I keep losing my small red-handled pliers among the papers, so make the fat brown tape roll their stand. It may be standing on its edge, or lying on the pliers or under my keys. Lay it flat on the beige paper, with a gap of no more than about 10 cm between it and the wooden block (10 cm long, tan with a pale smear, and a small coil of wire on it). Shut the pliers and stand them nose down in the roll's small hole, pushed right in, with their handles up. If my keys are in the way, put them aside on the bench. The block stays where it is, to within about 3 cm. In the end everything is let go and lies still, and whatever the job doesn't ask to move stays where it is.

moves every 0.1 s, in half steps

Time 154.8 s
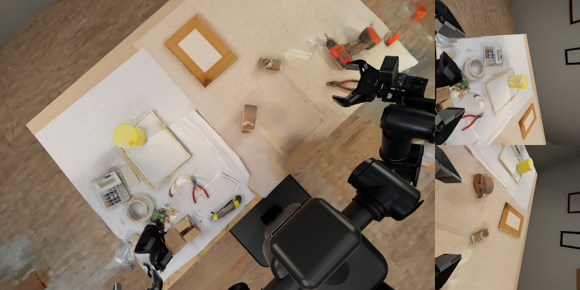C586 R593694315425558532540502591107e647710239 L437693168471559576594500535107e512701099

R481520492507494491500
R462542483513488485500
R439566467516480480500
R428578462520476480500
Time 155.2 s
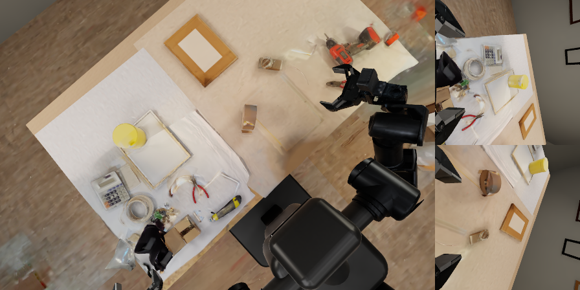C586 R584703312429562533531485594107e647710231 L437693168471559576594500535107e512701099

R424584455519474486500
R424586453517474492500e515476420
R424590455514476503500e520470428
R428592452513476507500
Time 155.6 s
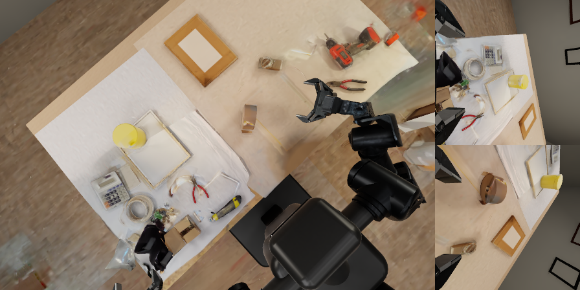C586 R568718305425558531514468594107e648707217 L437693168471559576594500535107e512701099

R430592454507480513500
R428590456504484520500e513484483
R426588460500490526500e514488501
R428590454496490528500
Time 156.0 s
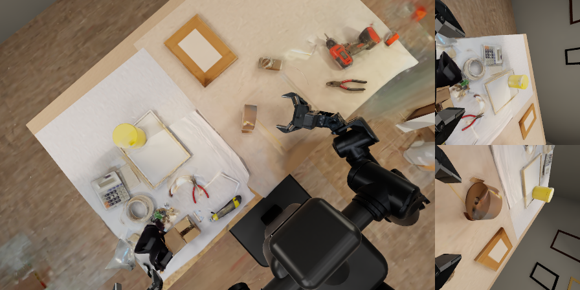C586 R554732299415545527511465593107e650705213 L437693168471559576594500535107e512701099

R435578464494494525500
R438566477494498521500e489518531
R443548493497500512500e498514548
R451544496
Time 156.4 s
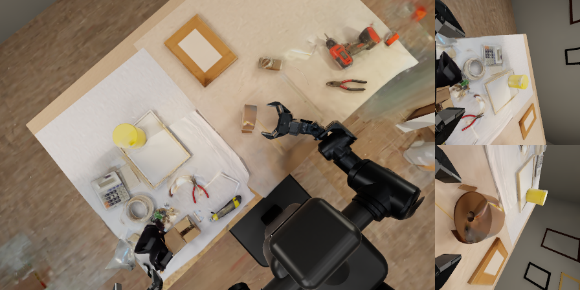C586 R541747294409533524514470594107e647709217 L437693168471559576594500535107e512701099

R470518501
R488502501e501502514
Re507498509
hold
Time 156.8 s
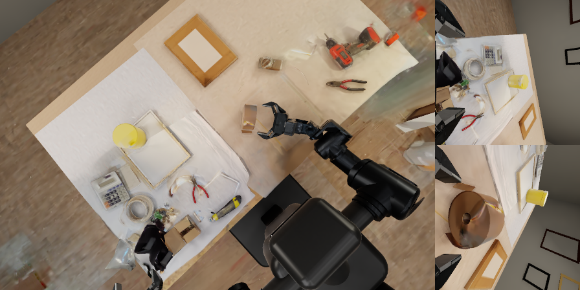C586 R538748294409533524513469594107e646710220 L437693168471559576594500535107e512701099

hold
hold
R492500503500496500500
R484500505
R488500505
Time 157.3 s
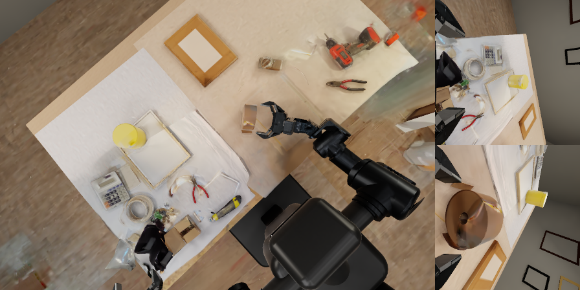C586 R537748294408533522512470595107e645710222 L437693168471559576594500535107e512701099

R488500503e508498527
R486502503e509498529
R482502502
R480500502
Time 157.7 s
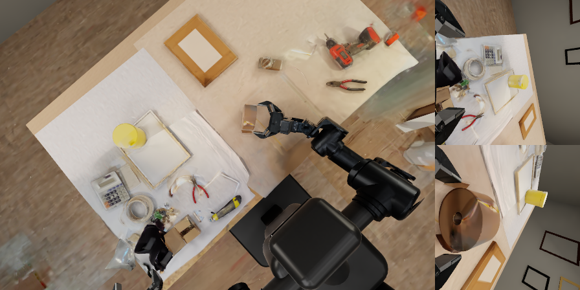C586 R534748295408533522512470595107e646711226 L437693168471559576594500535107e512701099

R482500504
R482500504
R482500504
R480500504e496504518
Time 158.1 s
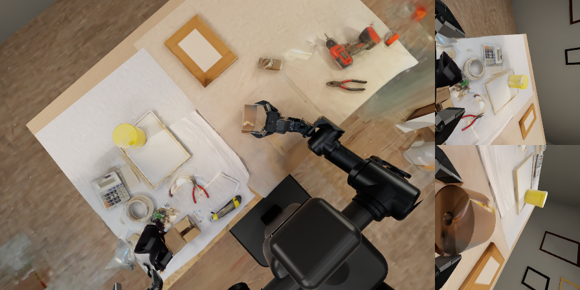C586 R530748295408533522512470595107e644712227 L437693168471559576594500535107e512701099

R488500503500498500479e500502518
R496502500502498498479
R500502502500500500484
R500502500500500500486
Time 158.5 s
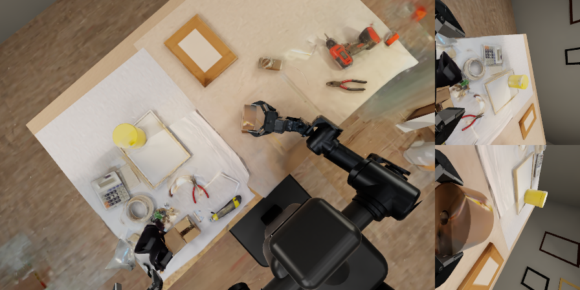C586 R529748295408533521511469595101e644712229 L437693168471559576594500535107e512701099

R500502500500500500486
R500502500500500500486
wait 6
R500474500
R500448500
R499438508503496490490
R499446514504494478490
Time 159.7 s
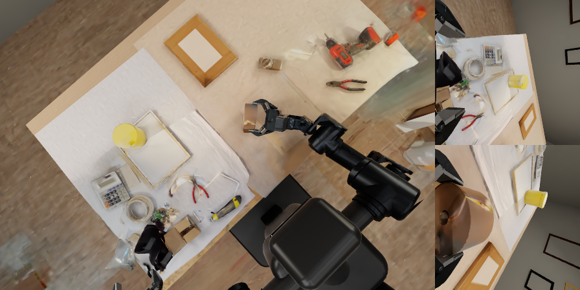C586 R530743296411540520507470595101e645711232 L437693168471559576594500535107e512701099

R498464526509490465490
R497482532510488455490
R495492535510486451490
R493488533510484453490
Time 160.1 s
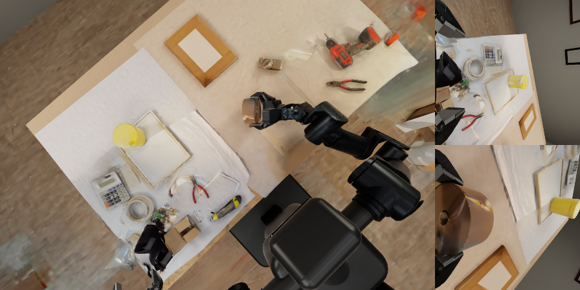C586 R532743301429569515489468594101e642709252 L437693168471559576594500535107e512701099

R491488537512486453490
R491490539512486453490
R491492539510484453490
R494494543512486451490
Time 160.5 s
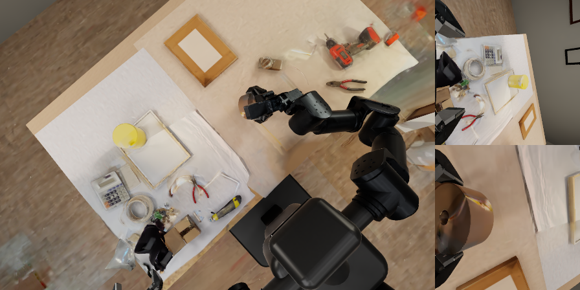C586 R533746307458590511468473591101e631701279 L437693168471559576594500535107e512701099

R494494545512486451490
R492492547512486451490
R494490549512488451490
R494492547512488451490
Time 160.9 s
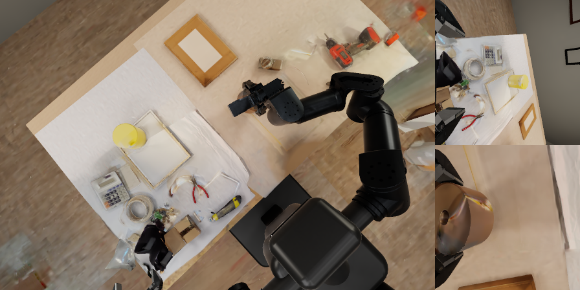C586 R535748314494599513451486586101e613689295 L437693168471559576594500535107e512701099

R492494545512488451490
R492496545510486451490
R491510537509488461490
R493524529507492471490
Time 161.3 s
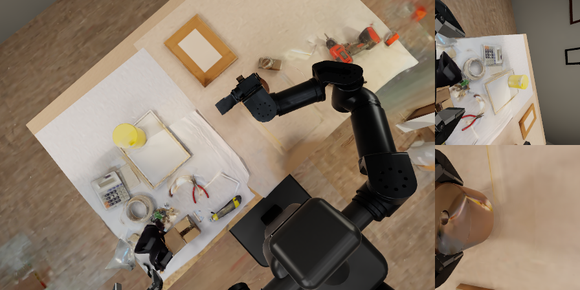C586 R535750321524595519443498582101e597681300 L437693168471559576594500535107e512701099

R495534510503494484490
R494530503e478496500
R498524496e486492501
R496514500
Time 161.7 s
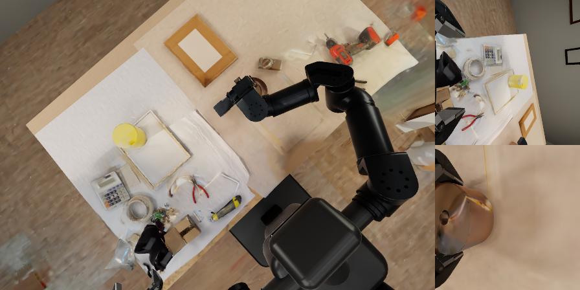C586 R535756322528594520441501581101e592681300 L437693168471559576594500535107e512701099

R496506500
R498504498
R500504498
R500504496
R500504496
R500504496
R500504496
R500504496
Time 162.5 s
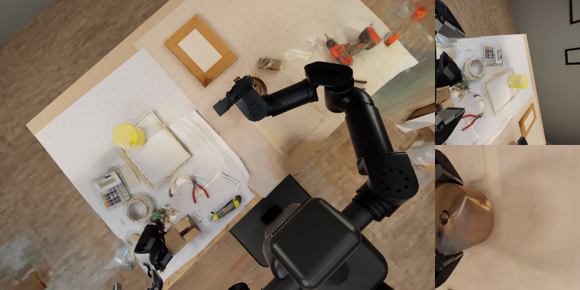C586 R535756322528594520441500581101e592681300 L437693168471559576594500535107e512701100

R500504496500500500514 L506512524502504502500
R500504496500500500507 L510522547504506502500
R500504496500500500505 L521534574506510501495
L526540590508512503495
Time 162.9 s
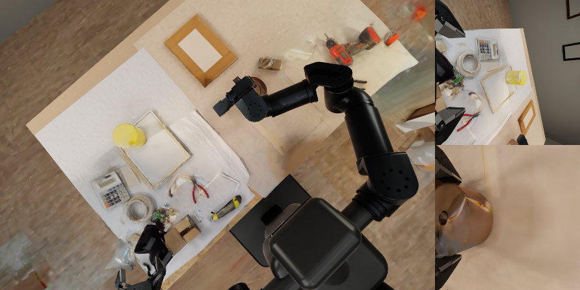C586 R535757322528594520441500581107e592681300 L439698179473556579595501531105e513704103

R496472498e493470513 L536546593508512499493
R492444497e492452519 L542548593508512497495e512516517
R494420501500500504500 L548548590506510495494e511512513
R506418497499502506500 L556554583501508492495
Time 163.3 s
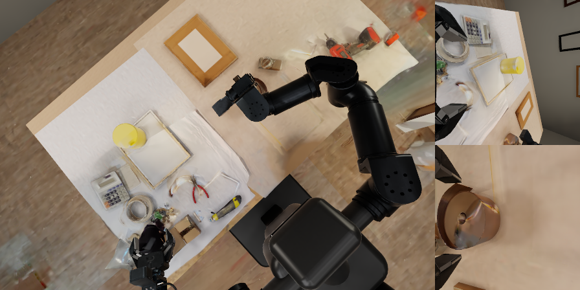C586 R534747320528594518441501581107e594674303 L447708197478553582597499526098e515708107

R546434496493508517500 L561554579499506492493
R576446495490512527500 L565554575497502490495
R600456495484516527500e650472499 L570560566491500489493
R604460491482514528500e655472482 L572560562489498489495
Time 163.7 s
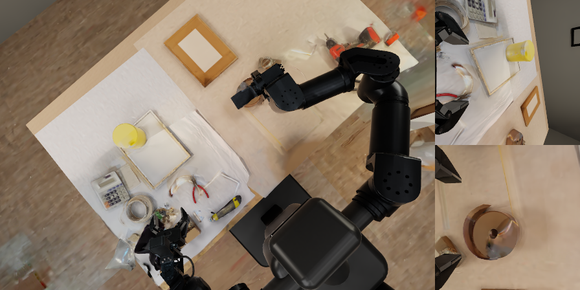C586 R549736318511599508448499586107e616668303 L459721210481559579596495527091e516712112

R602454495486514527500 L575566552481496488493
R604458493486514527500 L576570543475496488495e482530552
R604460493486514527500 L575568532469494493493e462512527
R604456497486516525500 L569570514461492493495
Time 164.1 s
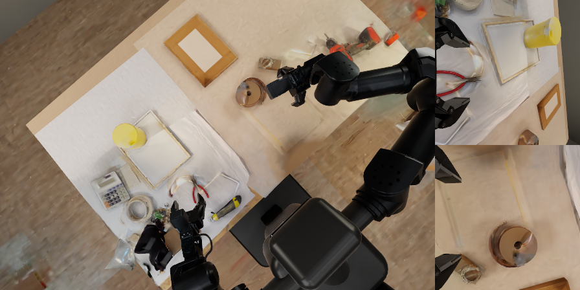C586 R567728315490599495457500590107e645657294 L473734217483571568594492532083e512716120

R567472504495510510500 L540556496468492497500
R553478509499508506500 L543564490462492497500e421494519
R545482492491504513500 L545576486456490498500e434500530
R541484506499506506500 L533580491466494499500e460500522
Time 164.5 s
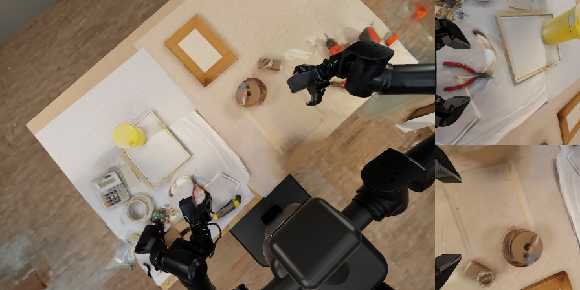C586 R578724315482598492462501592107e656642285 L478744217480582553592498538082e503716122

R519492506 L520582496476496498500e474494502
L512544503492502497500
L504510500
hold
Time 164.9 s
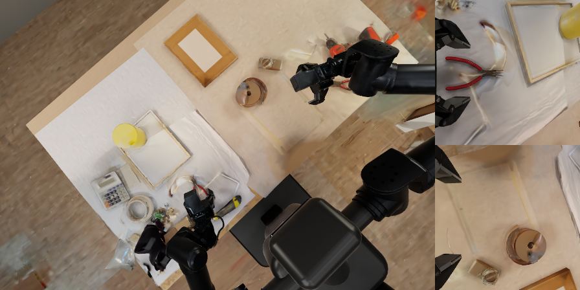C586 R579723316482598492463500593107e657640284 L480752217480586547592500538082e500715122

hold
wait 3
L500508502
L500516504
L502516502e474482482
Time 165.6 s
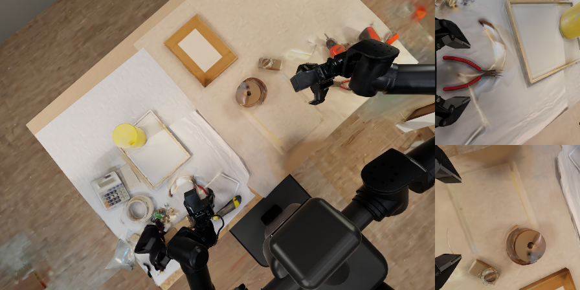C586 R579723315481598492462500593107e657640284 L480754218480586548592500539082e499714121

L502516500e466476477
L502520496
L502518498
L502518498e481484488
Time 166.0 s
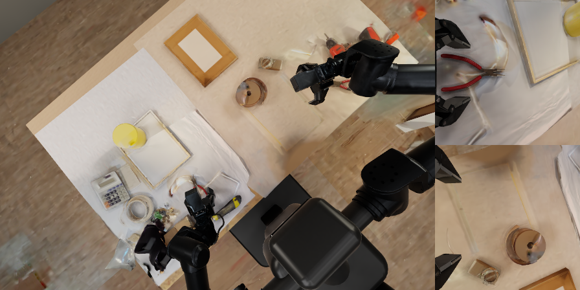C586 R579723315481598492462500593107e657640284 L480757218480586548592500538082e495711118

L500516498e477482488
L500518496
L500514500
L500514500
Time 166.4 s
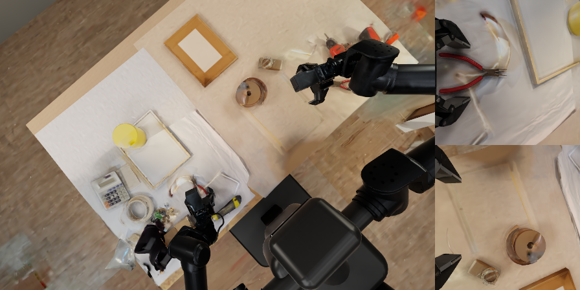C586 R579723315481598492462500593107e657640284 L480760218480586548592500538082e492709116

L500508500
L500506498
L502506496
L502506496
L502506496
L502506496
L502506496
L502506496
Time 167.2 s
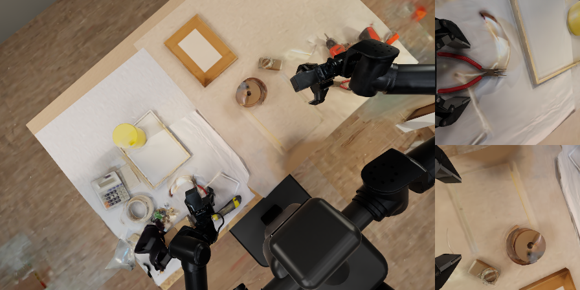C586 R579723315481598492462500593107e657640284 L480760218480586548592500538082e493709116

L501498494498498500488
L503490492498498500488
L501490494500500498479
L500492496500500500485
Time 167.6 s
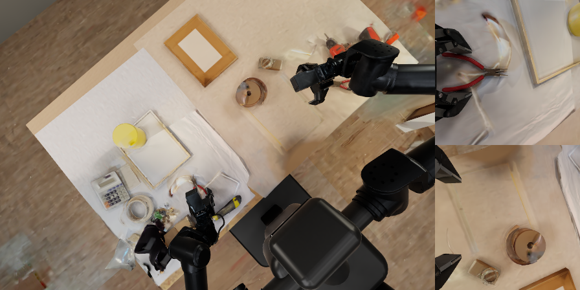C586 R579723315481598492462500593107e657640284 L481758217480586547592500539064e493709116

L500492496500500500479
L502494496500500500485e485488493
L500496496500500500475e483488493
L500498498500500500481
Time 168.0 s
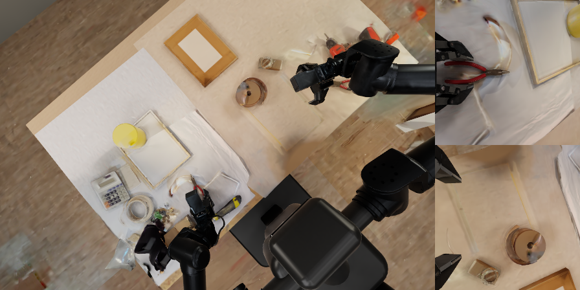C586 R579723315481598492462500593107e657640284 L481758216480586547592500539042e491707115

L500498500500500500488
L500500500500500500489
L500500500500500500489
L500500500500500500489
L500472500
L500444500
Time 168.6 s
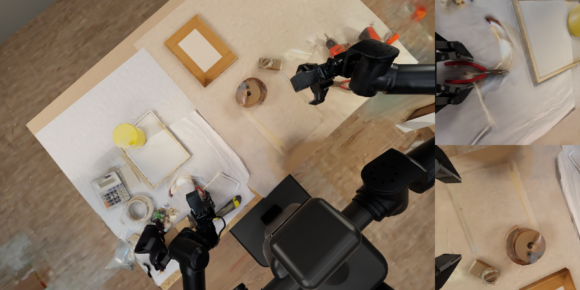C586 R579723315481598492462500593107e657640284 L482754215481587546592500538041e491708115

L502422528512494505490
L510418549521490510490
L530424572531488511490e533530527
L542430587539484515490e555538531
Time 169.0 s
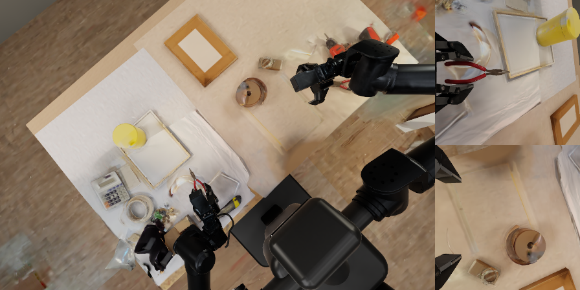C586 R579723315481598492462500593107e657640284 L483741224471578555589501545041e494711120

L554434592542490516490
L562438591542498518490
L560442589542504524490
L562442591543510528490
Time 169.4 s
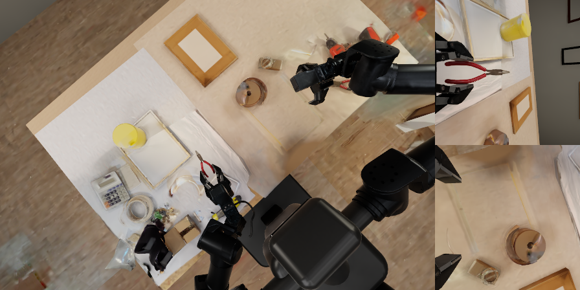C586 R579723315481598492462500593107e657640284 L492725245455547576586501550041e501717125

L562454587539516531490
L558462583537520535490
L549470574532522539490
L544476568528524542490e471504541
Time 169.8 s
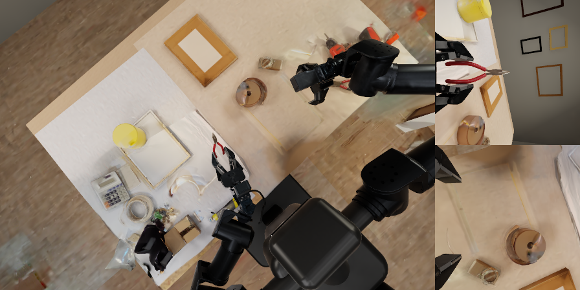C586 R579723315481598492462500593107e657640284 L502716261458512590591513540041e495718132

L533480557524524546490e469500535
L526486548520522546490
L519490536516520549490
L515492531515520551490
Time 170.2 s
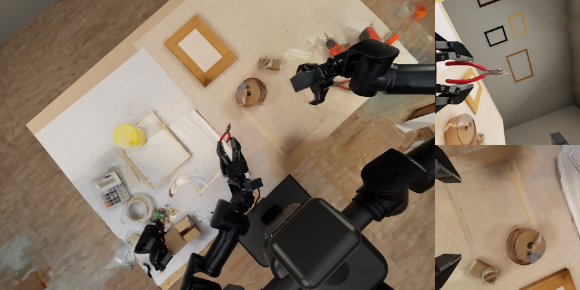C586 R579723315481598492462500593107e657640284 L508713270473486595587539530041e488717139

L512496527513520551490
L508496523513518553490
L508496521511518553490
L508496521511518553490
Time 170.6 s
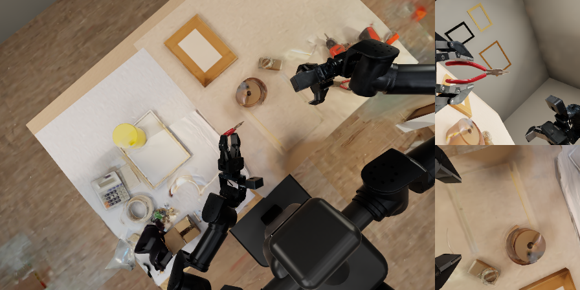C586 R579723315481598492462500593107e657640284 L511712274495471596570567524041e479713144

L508496521513518553490e468484527
L508498521513518551490e470484527
L504496522513518551490
L506494524513518553490
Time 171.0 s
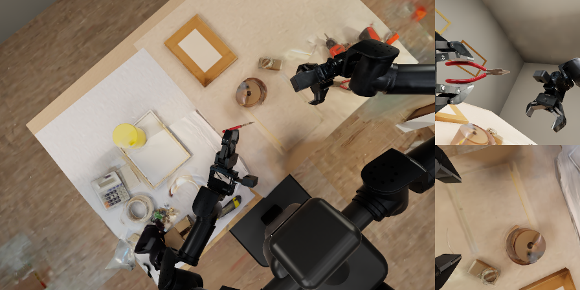C586 R579723315481598492462500593107e657640284 L514711278521466592544587523041e473709150

L504494524513518553490
L506494522513518551490
L504494522513516553490
L506496524511516553490
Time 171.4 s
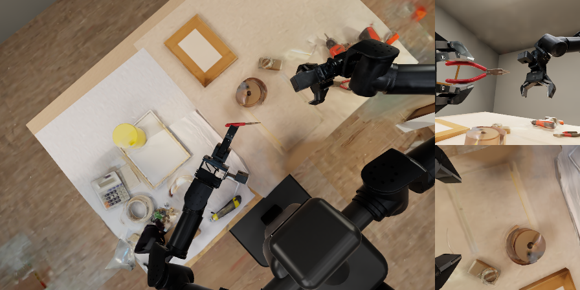C586 R579723315481598492462500593107e657640284 L516711281545471584512596527041e466703157

L509494529511516553490
L513492533511516553490
L515492537507514554490e484472548
L516494541507512556490e486472547
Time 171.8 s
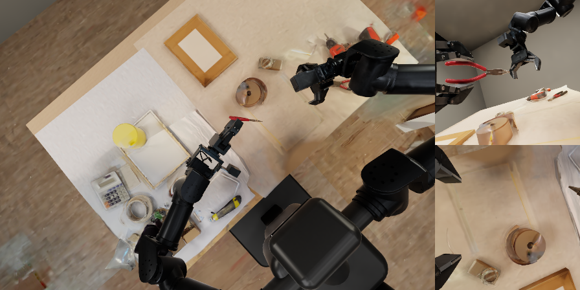C586 R579723315481598492462500593107e657640284 L519712287563489577477592532041e461696166

L518490549507508554490
L521490552505506554490
L527492552503506556490
L525494552503504556490
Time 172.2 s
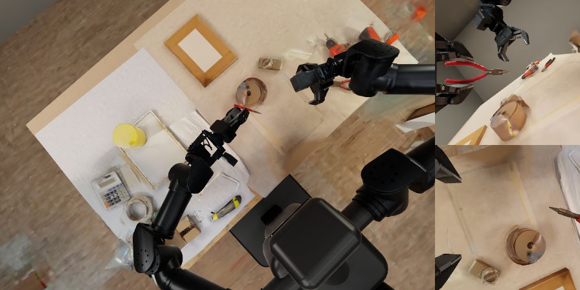C586 R579723315481598492462500593107e657640284 L524713297565514575444575535041e460689178

L525494552505502556490
L525496550507500556490
L525496550507500556490
L524498548507498556490
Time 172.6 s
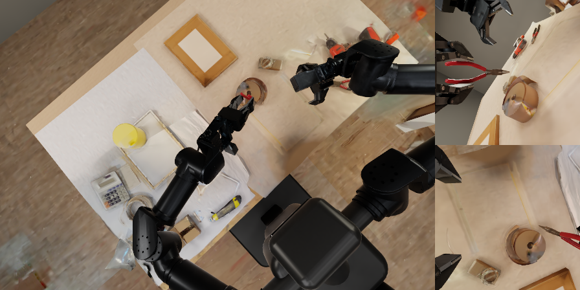C586 R579723315481598492462500593107e657640284 L528714307554536576418545536041e461682190

L524498548509496555490
L526500546509496555490
L524504544509498551490
L524506542508498547490
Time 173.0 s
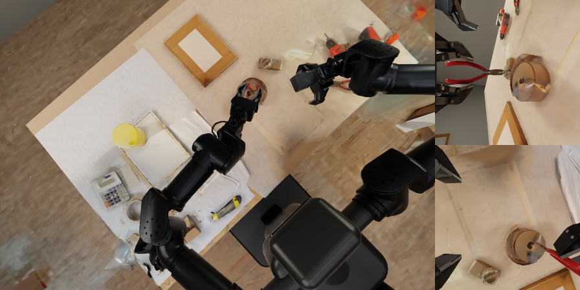C586 R579723315481598492462500593107e657640284 L532716316534549580406509534041e467675202

L514524527505498530490
L509538511501500512490
L496532504
L502514500
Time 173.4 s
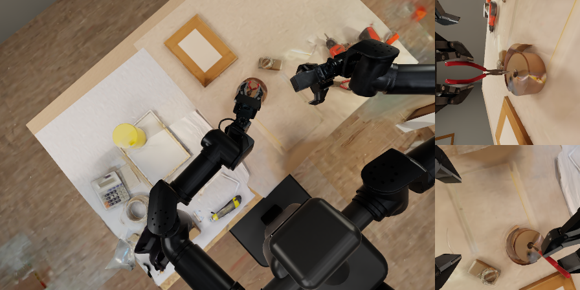C586 R579723315481598492462500593107e657640284 L533721319528552581406499533041e470674207

L504498502
hold
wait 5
L494506505
L491512507
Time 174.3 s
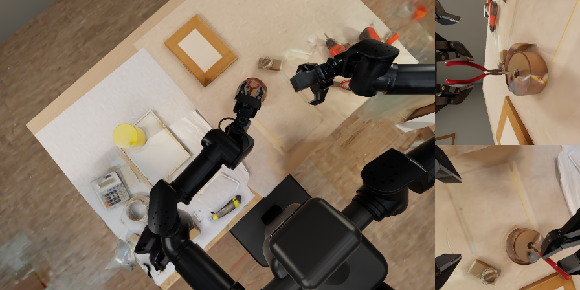C586 R579723315481598492462500593107e657640284 L533721319529551581406499534041e471675207

L494512505
L500512500
L502514500
L500520498
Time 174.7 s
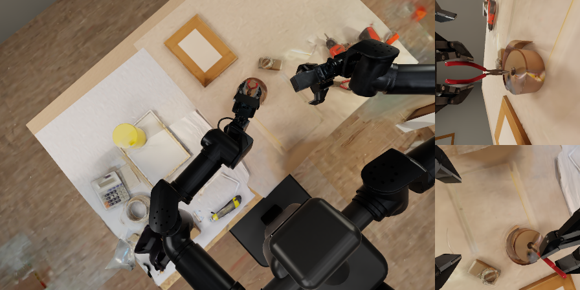C586 R579723315481598492462500593107e657640284 L532724320528551581406499533041e471676207

L500520498
L502520498
L502520500
L502520498
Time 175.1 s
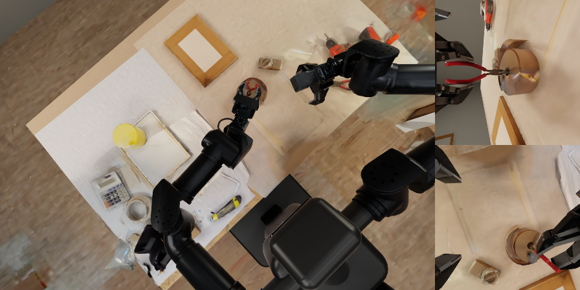C586 R579723315481598492462500593107e657640284 L532727320528551581406499533041e472677207

L500520498
L502520498
L502520498
L502520500
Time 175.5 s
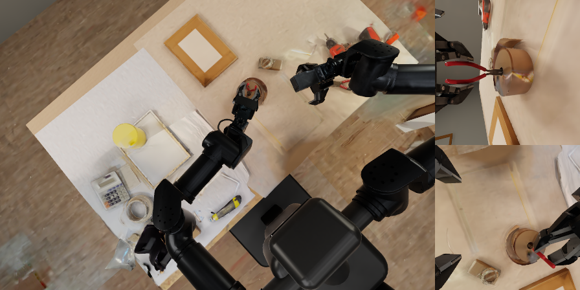C586 R579723315481598492462500593107e657640284 L532731320528551581406499533041e473679207

L502520502496500502490
L502520502494500503490
L502518504494502503490e513508507
L500518504494500503490
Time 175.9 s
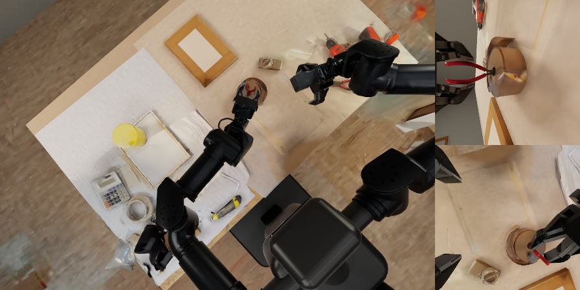C586 R579723315481598492462500593107e657640284 L533735321528555579406498534041e475680208

L503516506494500501490
L502516504
L500518502496500500490
L500514500
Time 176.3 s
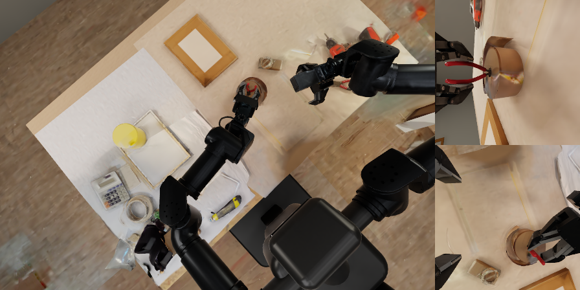C586 R579723315481598492462500593107e657640284 L533737322528556578406499534041e477681209

L500510498
L497510494
L497510494
L499510494
L499508494
L500508496
L498508496
L498504498498500500514
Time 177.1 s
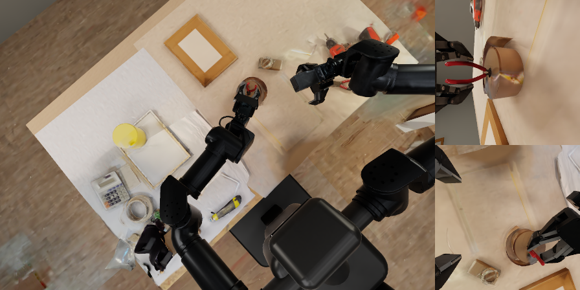C586 R579723315481598492462500593107e657640284 L533737322528556578406499534042e477681209

L498500500500500500514
L500496502502500500521
L500490504502500500514
L500492504502500500508
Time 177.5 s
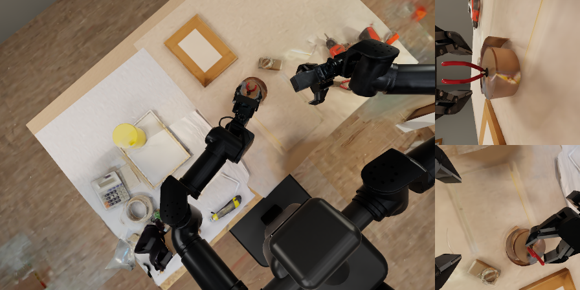C586 R579723315481598492462500593107e657640284 L533738321528557577406499534063e477681209

L500492504
L500492504
L500492504
L500494502
L493480487502500500506
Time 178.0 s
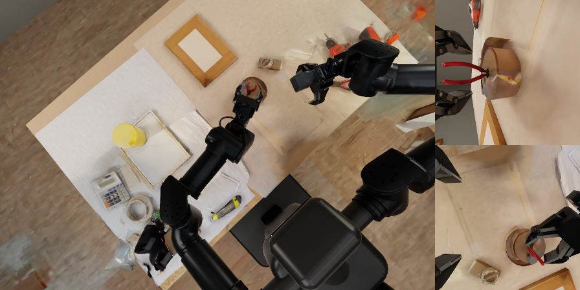C586 R579723315481598492462500593107e657640284 L533737321528557578406499534065e476680209

L487468471500500500506
L483458463500500500509
L485450463502500500506
L484438459502500500505
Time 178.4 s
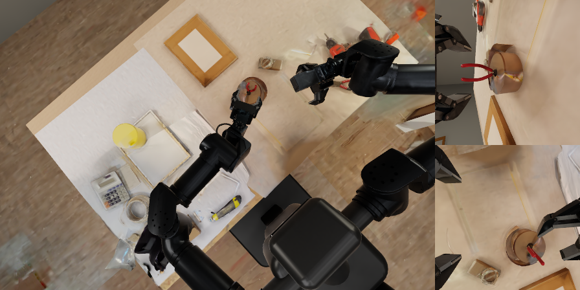C586 R579723315481598492462500593107e657640284 L530729313528557578406499534073e469678203

L484428457
L485432465
L488442475
L493468487
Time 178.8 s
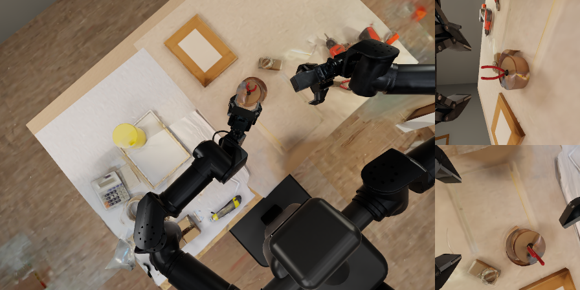C586 R579723315481598492462500593107e657640284 L528718306528556578406499534075e463673199

L498486498
hold
hold
hold
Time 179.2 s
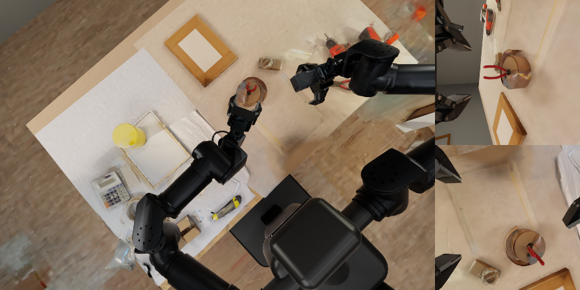C586 R579723315481598492462500593107e657640284 L528717306528556578406499534075e462672198

hold
hold
hold
hold
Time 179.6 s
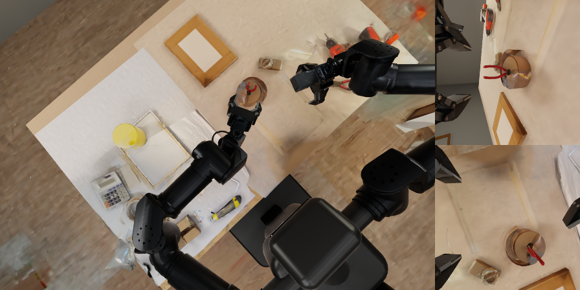C586 R579723315481598492462500593107e657640284 L527717306528556578406499534075e462672198

hold
hold
hold
hold
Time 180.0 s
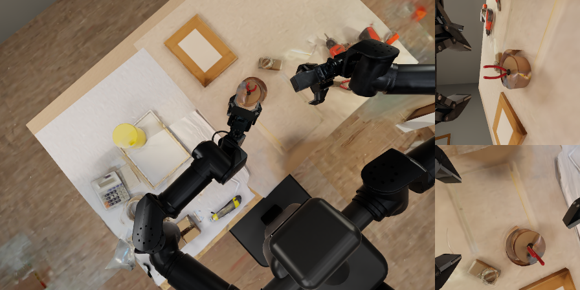C586 R579723315481598492462500593107e657640284 L528717306528556578406499534075e462672198

done
